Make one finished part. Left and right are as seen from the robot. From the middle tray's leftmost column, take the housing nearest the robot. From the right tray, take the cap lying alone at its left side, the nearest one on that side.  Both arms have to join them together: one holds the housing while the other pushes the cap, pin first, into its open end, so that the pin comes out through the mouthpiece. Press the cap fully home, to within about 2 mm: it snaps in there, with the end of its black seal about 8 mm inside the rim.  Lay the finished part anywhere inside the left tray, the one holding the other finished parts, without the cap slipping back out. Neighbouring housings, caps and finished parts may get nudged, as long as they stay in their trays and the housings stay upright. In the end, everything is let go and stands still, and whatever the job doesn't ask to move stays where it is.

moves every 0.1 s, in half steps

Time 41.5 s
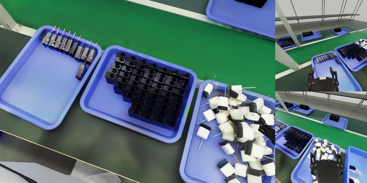C569 R590622283494558581599495511071e557626173 L386625349553557562577499436070e354631243

R500506515497502501475 L522498496499510504460
R500512527493506502475 L545496495498520508460
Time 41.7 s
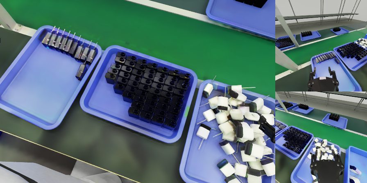C569 R590624284495559580600496509055e558626174 L389625349555559559574499432049e353630244

R493520542489508503484 L576498492498530512460
R488524553487510502500e535490534 L596502488497536516478e458442535
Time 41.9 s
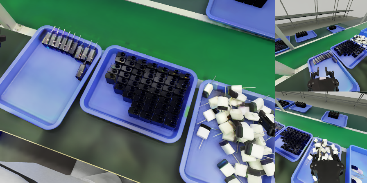C569 R590625287496562578600498506047e560626176 L395625348557561555568501427028e351628247

R474540555480516504500e550452514 L616514484497540516490e455434542
R463554551475520505500 L621530482494540519500
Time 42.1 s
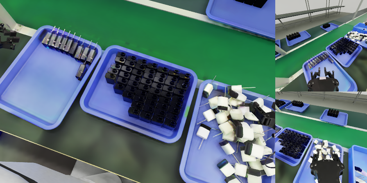C569 R588628294500565576600500500046e565621178 L410627346562566543554504416018e346620252

R449580530467524506500e564408503 L624536478495540517500
R433602514458528508500e560418521 L624534480497538516500
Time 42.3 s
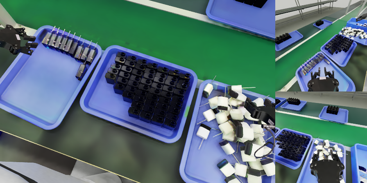C569 R584632298503569572600502494046e569616178 L422631344563570533542505409018e344615260

R421616492453530508500e552430527 L624538480497538516500e496436591
R410624472449534509500e557414533 L619540481497538516500e512446600
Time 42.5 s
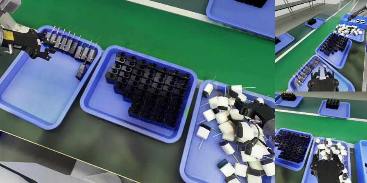C569 R580638300505574567599504488046e572611180 L435635342564574523529505404018e345610269

R409630450447536508500e560394536 L610546484498536518500
R409634429444538510500e561374545 L617546487499538516500
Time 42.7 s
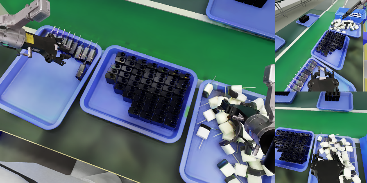C569 R572646298508581558597506479046e577604182 L446641340561578514516506401018e350609280

R425626418445534508500e555380553 L619546483496542513500
R449602423455526505500e529452549 L612548483495544515500
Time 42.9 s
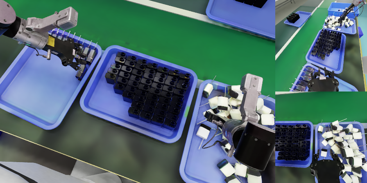C569 R565659290511591541594504466046e581596187 L457647338558582504501504400018e358611289

R475560452472518502500e506516533 L588546488497542516500
R477534480484514503500 L566540489498538514500
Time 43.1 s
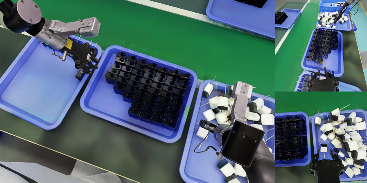C569 R563665285512594531592501460046e581597190 L466652337553585494485503401018e367611297

R486522491489510503500 L537526497497526510500e540468546
R490516497492506504500e505504518 L521516498498516506500e519462531
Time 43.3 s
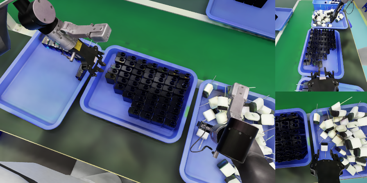C569 R561667284512596527590501457046e581601192 L469654336550586488477500403018e370609301

R498506499e507486511 L504506508503506505500
R504498501
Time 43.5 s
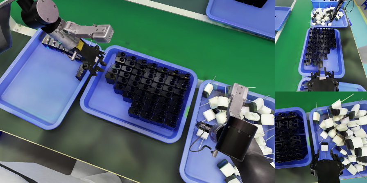C569 R561668284512596526590501457046e582600193 L470655336548587488475501403018e371607302

hold
hold
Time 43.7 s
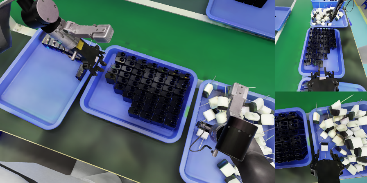C569 R561668284512596526590501456046e582600193 L470655336548587488475501403018e371607302

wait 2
R510532503500504500500 L506518500
R518564508500508500500 L515536500498502499500
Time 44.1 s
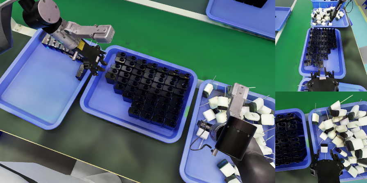C569 R563671286513595527589500455046e581602193 L471656337549587489475501403018e372608303

R511570506497506501500 L520554496
R503556505 L525562495500502500500e517510505
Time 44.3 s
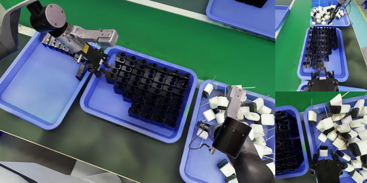C569 R564678286513596526588500453046e580606194 L473662337549586488474501403018e374609303

R503534503e502500507 L521556492e517504507
R506522500e507486504 L516544495499502502500
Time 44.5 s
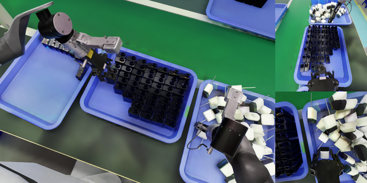C569 R564681286512596526588501453046e580607194 L475667336549587488474501404018e375610303

R514512502 L514528496
R507514504 L510520495
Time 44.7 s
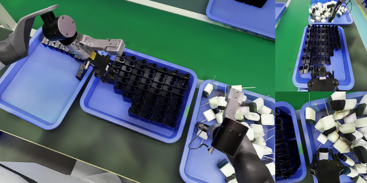C569 R565683287513596526588500453046e580606195 L477669336548587488474501404018e376611304

R503510503500502500460 L503512497498502499482
R499504502500502500460 L501506498498502499482
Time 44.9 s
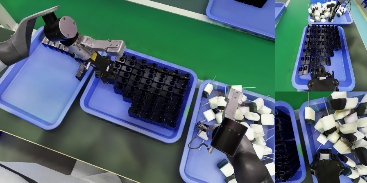C569 R565683287513596525588500453037e580607195 L477670336549586487473501404011e377611304

R501500503501500498464 L498504499499500502489
R499500502502500501464e504490501 L499504497499500502489e499492504
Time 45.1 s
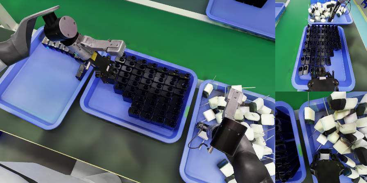C569 R565683287513596526588500453037e580607195 L477670336549586487473501404011e377611304

R500500500502500501464e504490501 L499504497500500500489
L498504499
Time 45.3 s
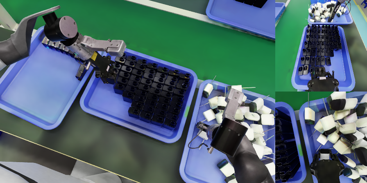C569 R565683287513596526588501452037e580606195 L477670336549586487473501404011e377610304

hold
hold
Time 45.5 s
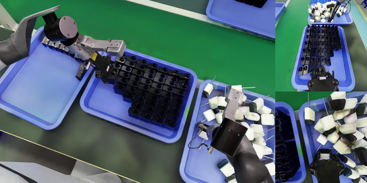C569 R565683287513596526588501453037e580606195 L477670336549586487473501404011e377610304

hold
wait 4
R501474503 L493468496
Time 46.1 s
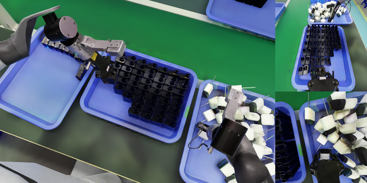C569 R565683287513596526588501453037e580605195 L477669335548586486473500404011e376610304

R503448503 L490434493
R499416535 L492408498522516503490
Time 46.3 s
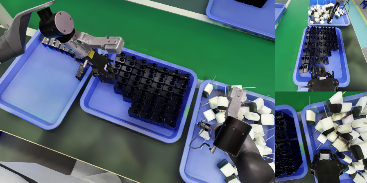C569 R565679286513596525588501452037e581604195 L476665334548587486473499404011e375608304

R491400560 L495402503542532505490
R474394597513500506490 L498410506557546505490
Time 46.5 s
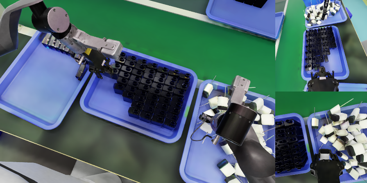C569 R564670291513596524588500452037e581606199 L475655335545589494462513408011e374603306

R466398615519502512490 L500422515567552507490
R463404623528506517490 L502432515568556509490e484434505
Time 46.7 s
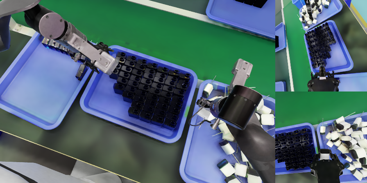C569 R559659305507595532587510451037e582604209 L475646337542590511441537428011e372596307

R462408626535508522490 L505434518566556510490e482436503
R451420621539508529490e496502545 L504438526568554509490
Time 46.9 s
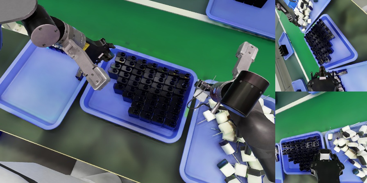C569 R554650317499590544584524451037e582605215 L476640340543587525427549453011e370590307

R449422622542510534490e494506538 L505444525568554509490
R450428618545512535490 L505452523567554508490
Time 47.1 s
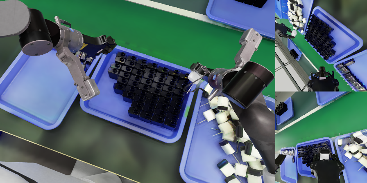C569 R551644327493584554580537452037e581605217 L476635342545582535420554475011e368587306

R444430619550512541490 L507456525567554508490
R440442609551512543490 L505464525566552510490
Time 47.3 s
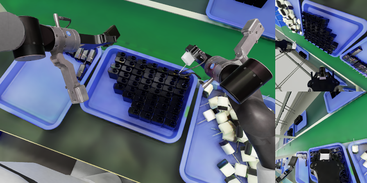C569 R543634342482566573568562461037e579610220 L478629346552571547416553513011e364586303

R440448603553514546490e457578518 L503470524564552510490
R439458588552512548490e446590512 L504476520564552510490
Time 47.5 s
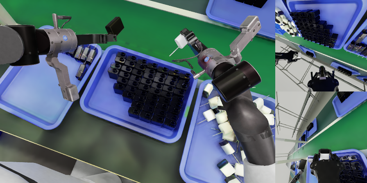C569 R539629351479551583559575469037e576616222 L479627348558563552419547535011e362585301

R438466577554512548490 L500480519564552510490
R442476557551512545490 L500490513562552511490
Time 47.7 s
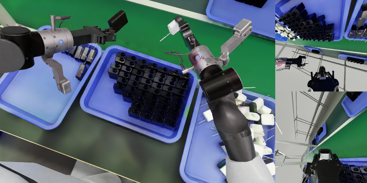C569 R532623361475522594539591489037e568626223 L480623350570548553431527567011e357585297

R442480543547512544490 L496498513562548511490
R457490524539510537490 L495504509549538509490e476514476
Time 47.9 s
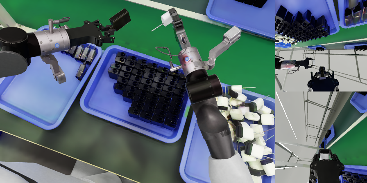C569 R527620364477502597525597504037e561633224 L480622351577539550443507582011e354585295

R462498509530506531490 L494506506537530508490e483514480
R477504501519504521490 L494502505522518503490
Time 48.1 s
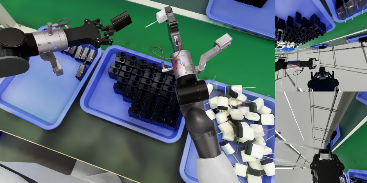C569 R523619365480490597516598513037e556638224 L480622351581535547452495587011e353587293

R484506499511502512490e466526495 L494502505510508501490
R496504499505502506490e480514498 L497502501504504501490
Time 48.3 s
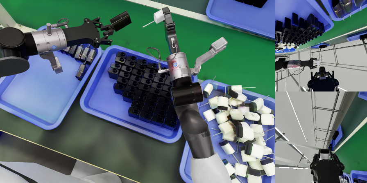C569 R522619365481486597513598517037e553640223 L480622351582534546454492588011e353587293

R500504500
hold
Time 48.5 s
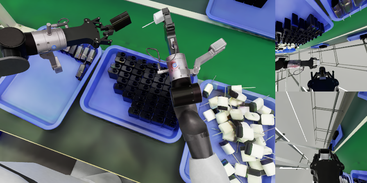C569 R522620365481486597513598516037e553640223 L480623352582534546454492588011e353587293

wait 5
R490482512
R481464521501500498490
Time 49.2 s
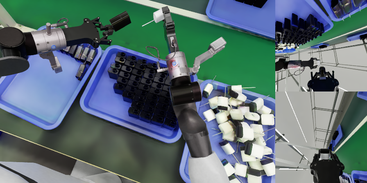C569 R522619365482487597512598515037e552640224 L480623352582534546454492588011e352587292

R453456510
R432460497504498495490
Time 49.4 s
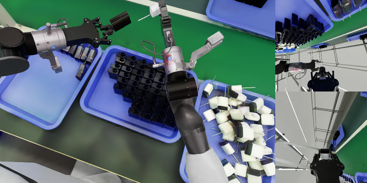C569 R517614367482487597514598516037e551640228 L480623352582534546454492588011e352587292

R424480482
R433494475
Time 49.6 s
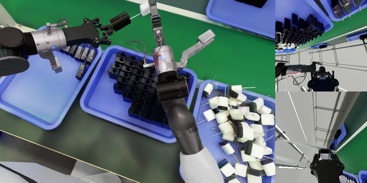C569 R510612365481486597515597517037e549641228 L480623352582534546454492588011e352587292

R450506478e476516490
R463506484e480514491
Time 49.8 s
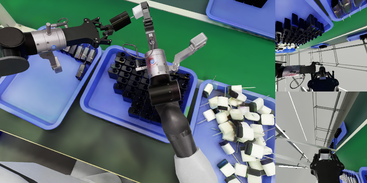C569 R505613363481486597515597517037e547643227 L480623352582534546454492588011e352587292

R484504491
R493502496
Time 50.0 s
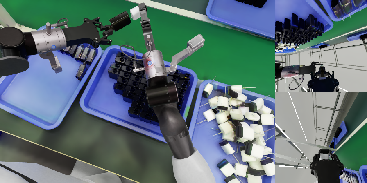C569 R504613362480486597514597517037e546643227 L480623352582534546454492588011e352587292

hold
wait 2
R490500497
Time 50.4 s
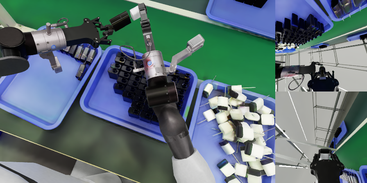C569 R504613362480486597515597517037e546643227 L480623352582534546454492588011e352587292

R485500493501500498490
R476504488
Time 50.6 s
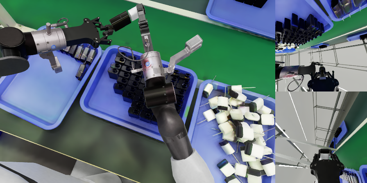C569 R502613361481485597515597518037e545644227 L480623352582534546454492588011e352587292

R473506487
R473508487
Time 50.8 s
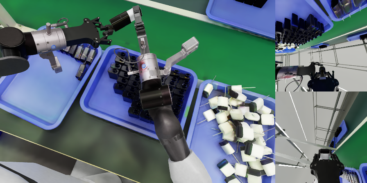C569 R500614360480485597516597518037e544644226 L480623352582534546454492588011e352587292

R476506488
R485504493
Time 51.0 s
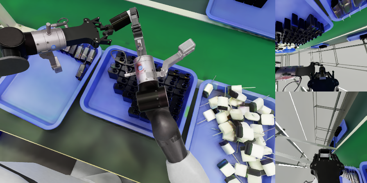C569 R498614359480485597516597518037e544645226 L480623352582534546454492588011e352587292

R493500496
R498500499
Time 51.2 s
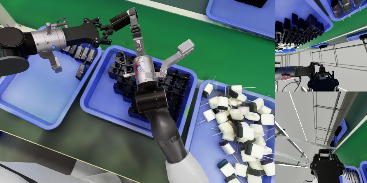C569 R497614359480486597515597518037e543645226 L480623352582534546454492588011e352587292

hold
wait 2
R502500501500500500522
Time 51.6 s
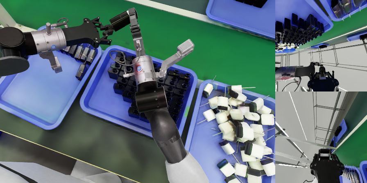C569 R497614359480486597515597518038e543645226 L480623352582534546454492588011e352587292

R502500501500500500522
R517496505500498500519 L500500500500502500490
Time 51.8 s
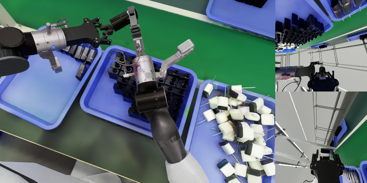C569 R497614359480486597515597518055e544644226 L480623352582534545454492589011e352587292

R531494510500496500500 L499500502
R546492508497486495500 L494500511502514501490
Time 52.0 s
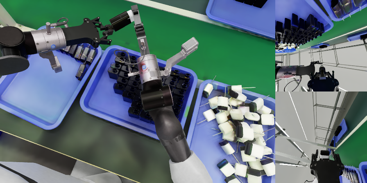C569 R500614360476487596515597517057e547643225 L480623351584534543457492590011e352587292

R550492501492476491500 L493500517500524500490
R549492490489466488460 L485500535500532500490
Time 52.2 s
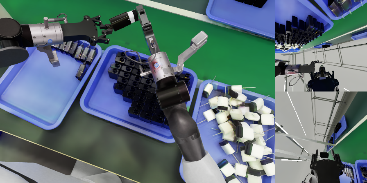C569 R503614360469490594515598516058e551641225 L479623352587534537464493593011e352586292

R534496479487458488460 L488498538502540501490
R524498483487460489460 L489500543502538501490
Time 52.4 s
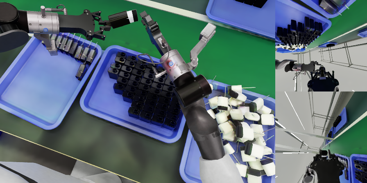C569 R505615357453496588516598513026e559636224 L478622355591534523479492597011e354586294

R514496488488464492473 L494500540500536500490
R505496491491476495487e511484518 L497502529500522500490
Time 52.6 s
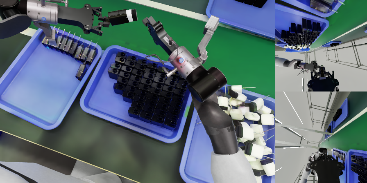C569 R506615355439503579518598510000e563631226 L477622359594533509494492599011e359587299

R502496494495488496500e497498510 L500500521502512501490
R497496495498494499500 L501500504500506500490
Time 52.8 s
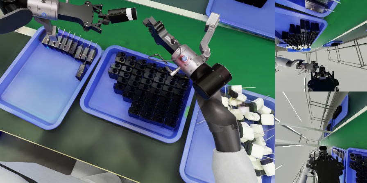C569 R506615355437504577518598509000e563631227 L477622361594533506497492600011e360587300

hold
R502496501
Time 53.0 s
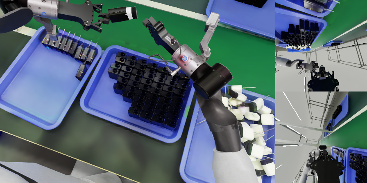C569 R505615354436505577518598509000e563631227 L477622361594533506497492600011e361587300

R502496501
R502496501
hold
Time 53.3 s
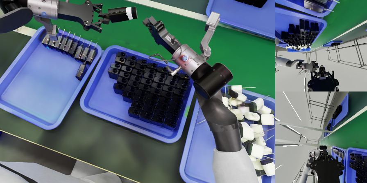C569 R506615355436504577518598509000e563631227 L477622361594533506497492600011e361587300

hold
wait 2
R498498518
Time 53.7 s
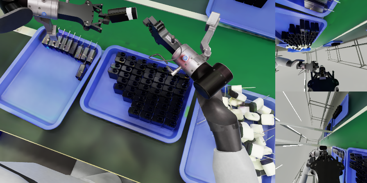C569 R506615355436504577518598509000e563631227 L477622361594533505497492600011e361587300

R495496536
R482498543
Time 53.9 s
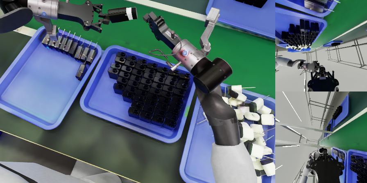C569 R506614358436505577518598509000e562631231 L477622361594533505497492600011e361587300

R475498540501500503500
R464502522e468516528
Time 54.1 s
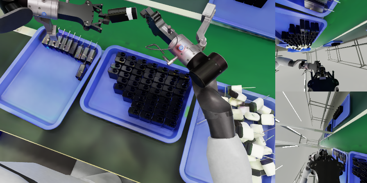C569 R503614363436504577518598510000e559631235 L477622361594533505497492600011e361587300

R458506508e469520513
R454508498
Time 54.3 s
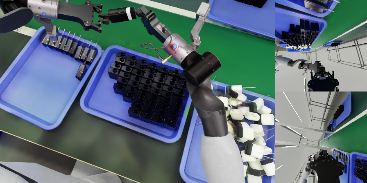C569 R499615363437503577517598510000e556633236 L477622361594533505497492600011e361587300

R453510496
R455510496
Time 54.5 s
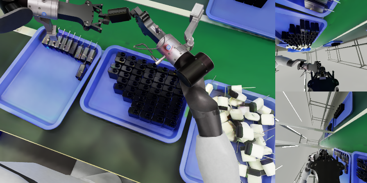C569 R496615363437503577517598510000e554634237 L477622361594533505497492600011e361587300

R459510498
R467508498
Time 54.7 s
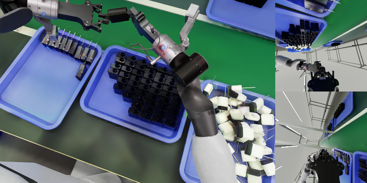C569 R492616364437503578517598510000e553635237 L477622361594533506497492600011e361587300

R468508494
R478506495
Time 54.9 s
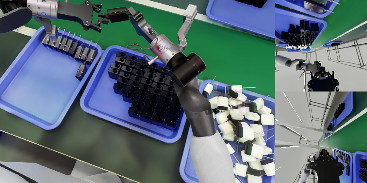C569 R491616364438503578517598510000e552635237 L477623361594533506497492600011e361587300

R479506493 L503500497
R482506492 L505500497
R482506492 L505500497
R482504492 L505498497
R482504492 L505498497
R482504492 L505498497
R482504492 L505498497
R515500486 L475506494
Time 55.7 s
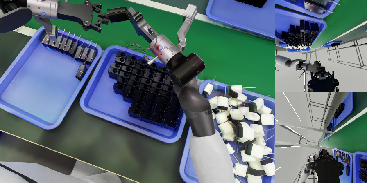C569 R491616363437503577517598510000e553635237 L476623361594533505497492600011e360587300

R550494480 L446514491
R586490466 L401538490498494514490
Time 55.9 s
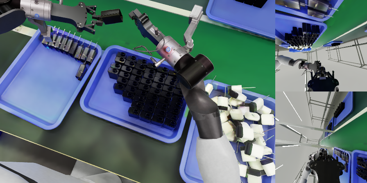C569 R497615361436503577517598510000e556634234 L469625360594535505497492600011e356586297

R593490452 L374556481492488527490
R570496451501500498540 L362566473487480540490
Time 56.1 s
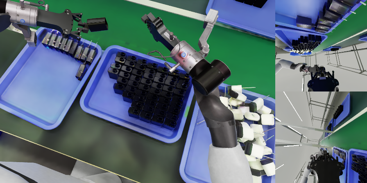C569 R506614356436503577517598510004e560633229 L456632357588546508493496600011e350585290

R549500459499500497540e512504456 L363574469486474552490
R520502475498500499540e495512475 L368580465484472558490
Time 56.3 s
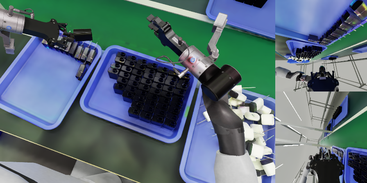C569 R510613352436504577518598510035e562633225 L442640354576564513484500599011e345583283

R507502492499502502540 L375586463484472558490
R496502499499500502529 L386598462485474554490
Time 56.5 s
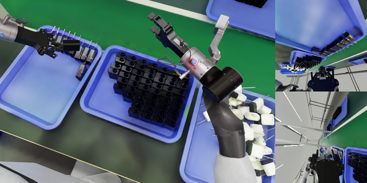C569 R511614352436504577518598509060e561633224 L429650350559579516474501596011e343582278

R498502499500500500516 L393606460486476552490
L417608465489484534490
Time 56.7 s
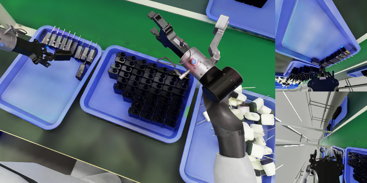C569 R511614352436504577517598509069e561633224 L421658347546587516467500594011e342582277

L438608472492492518490
Re487512502 L454586481495496509490
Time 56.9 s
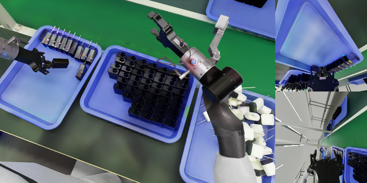C569 R511614352436504577518598509070e561634224 L414670344540591515464500593011e341583276

Re485512502 L470562488
L477544493
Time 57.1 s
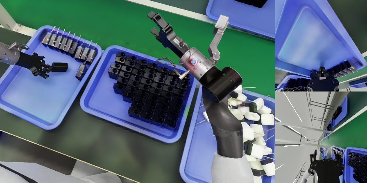C569 R511614352436504577517598510070e560635224 L412675344540591515464500593011e341584276

L476538490
L473544487
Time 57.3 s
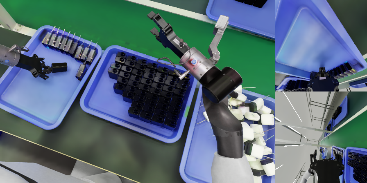C569 R511614352436504577518598509070e560635224 L411678343540590516464500593011e341584276

L475546488
L483532493
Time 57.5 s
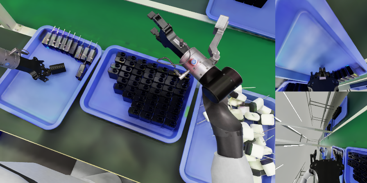C569 R511614352436504577518598509070e559635224 L409681342540591515464500593011e341584276

L489516494
L492508498
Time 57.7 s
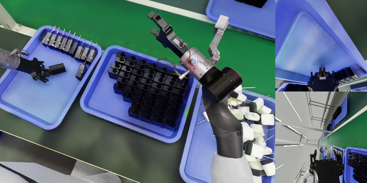C569 R511614352436504577518598509070e559635224 L409682342539591515464500593011e341584276

L492508498
L492508498
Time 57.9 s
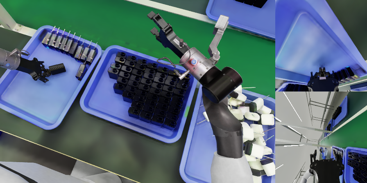C569 R511614352436504577518598509070e559635224 L409682342539591515464500593011e341584276

L492508498
L494506498
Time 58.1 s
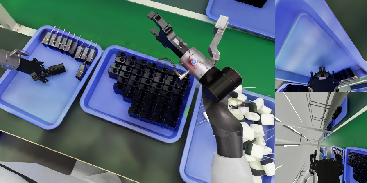C569 R511614351436504577518598509070e559635224 L409683342539591515464500593011e342584276

L496502499
hold
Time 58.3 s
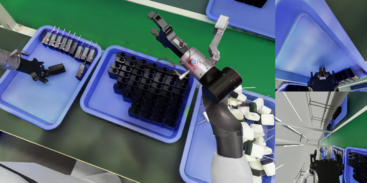C569 R511614351436504577518598509070e559635224 L409683342539591515464500593011e342584276

hold
L498502499499500502515
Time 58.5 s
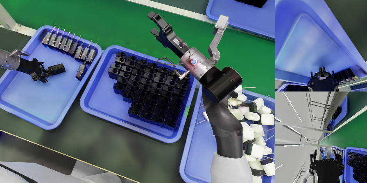C569 R511614351436504577518598509070e559635224 L409683342539591515464500593011e342584276

L498502499500500500515
L504496501501500498512
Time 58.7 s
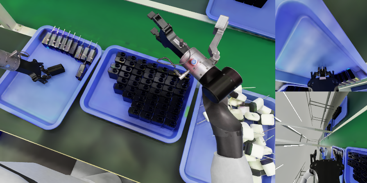C569 R511614351436504577518598509070e559635224 L408684342538591514464501593023e342584276

L503494503
L503496503
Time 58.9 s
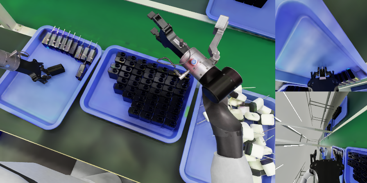C569 R511614351436504577518598509070e559635224 L408683342538591514464501593025e342584276

L503496503
L504496501
L500468500500500500540
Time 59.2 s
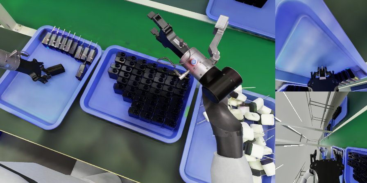C569 R511614351436504577518598509070e559635224 L408682341538591514464501593031e341584276

L496440499500500500540
L489410501503500499533
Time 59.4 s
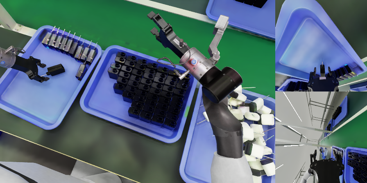C569 R511614351436504577518598509070e559635224 L407675341538591513464501593060e340583273

L486396498503500499514
L485410500504500499505
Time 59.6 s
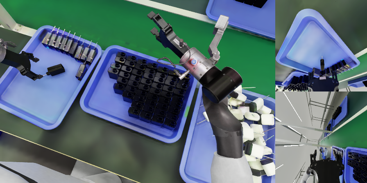C569 R511614351436504577518598509070e559635224 L406667340538591513464502593069e338582269

L487432500
L492466500
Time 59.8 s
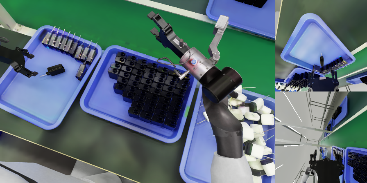C569 R511614351436504577518598509070e559635224 L405660340539591514464501593069e337582266

L497488503
hold
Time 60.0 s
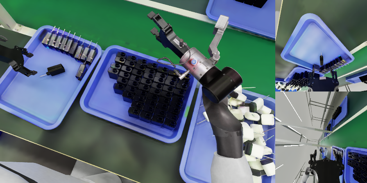C569 R511614351436504577518598509070e559635224 L404659340539591515464500593069e337582265

hold
hold
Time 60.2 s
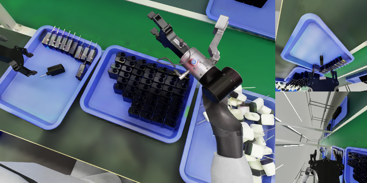C569 R511614351436504577518598509070e559635224 L405659340539591515464500593069e337582265

hold
hold
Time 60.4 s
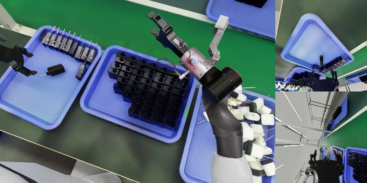C569 R511614351436504577518598509070e559635224 L404659340539591515464500593069e337582265

hold
hold
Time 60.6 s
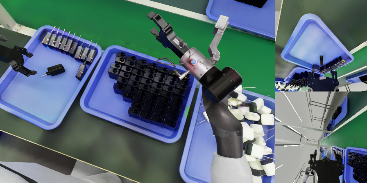C569 R511614351436504577518598509070e559635224 L404659340539591515464500593069e337582265

hold
hold
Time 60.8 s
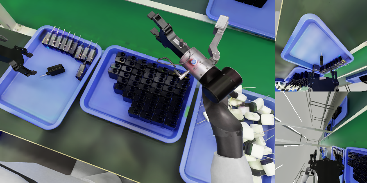C569 R511614351436504577518598509070e559635224 L404659340539591515464500593069e337582265

hold
hold
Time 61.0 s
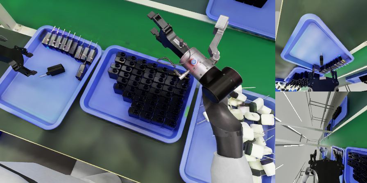C569 R511614351436504577518598509070e559635224 L404659340539591515464500593069e337582265

done
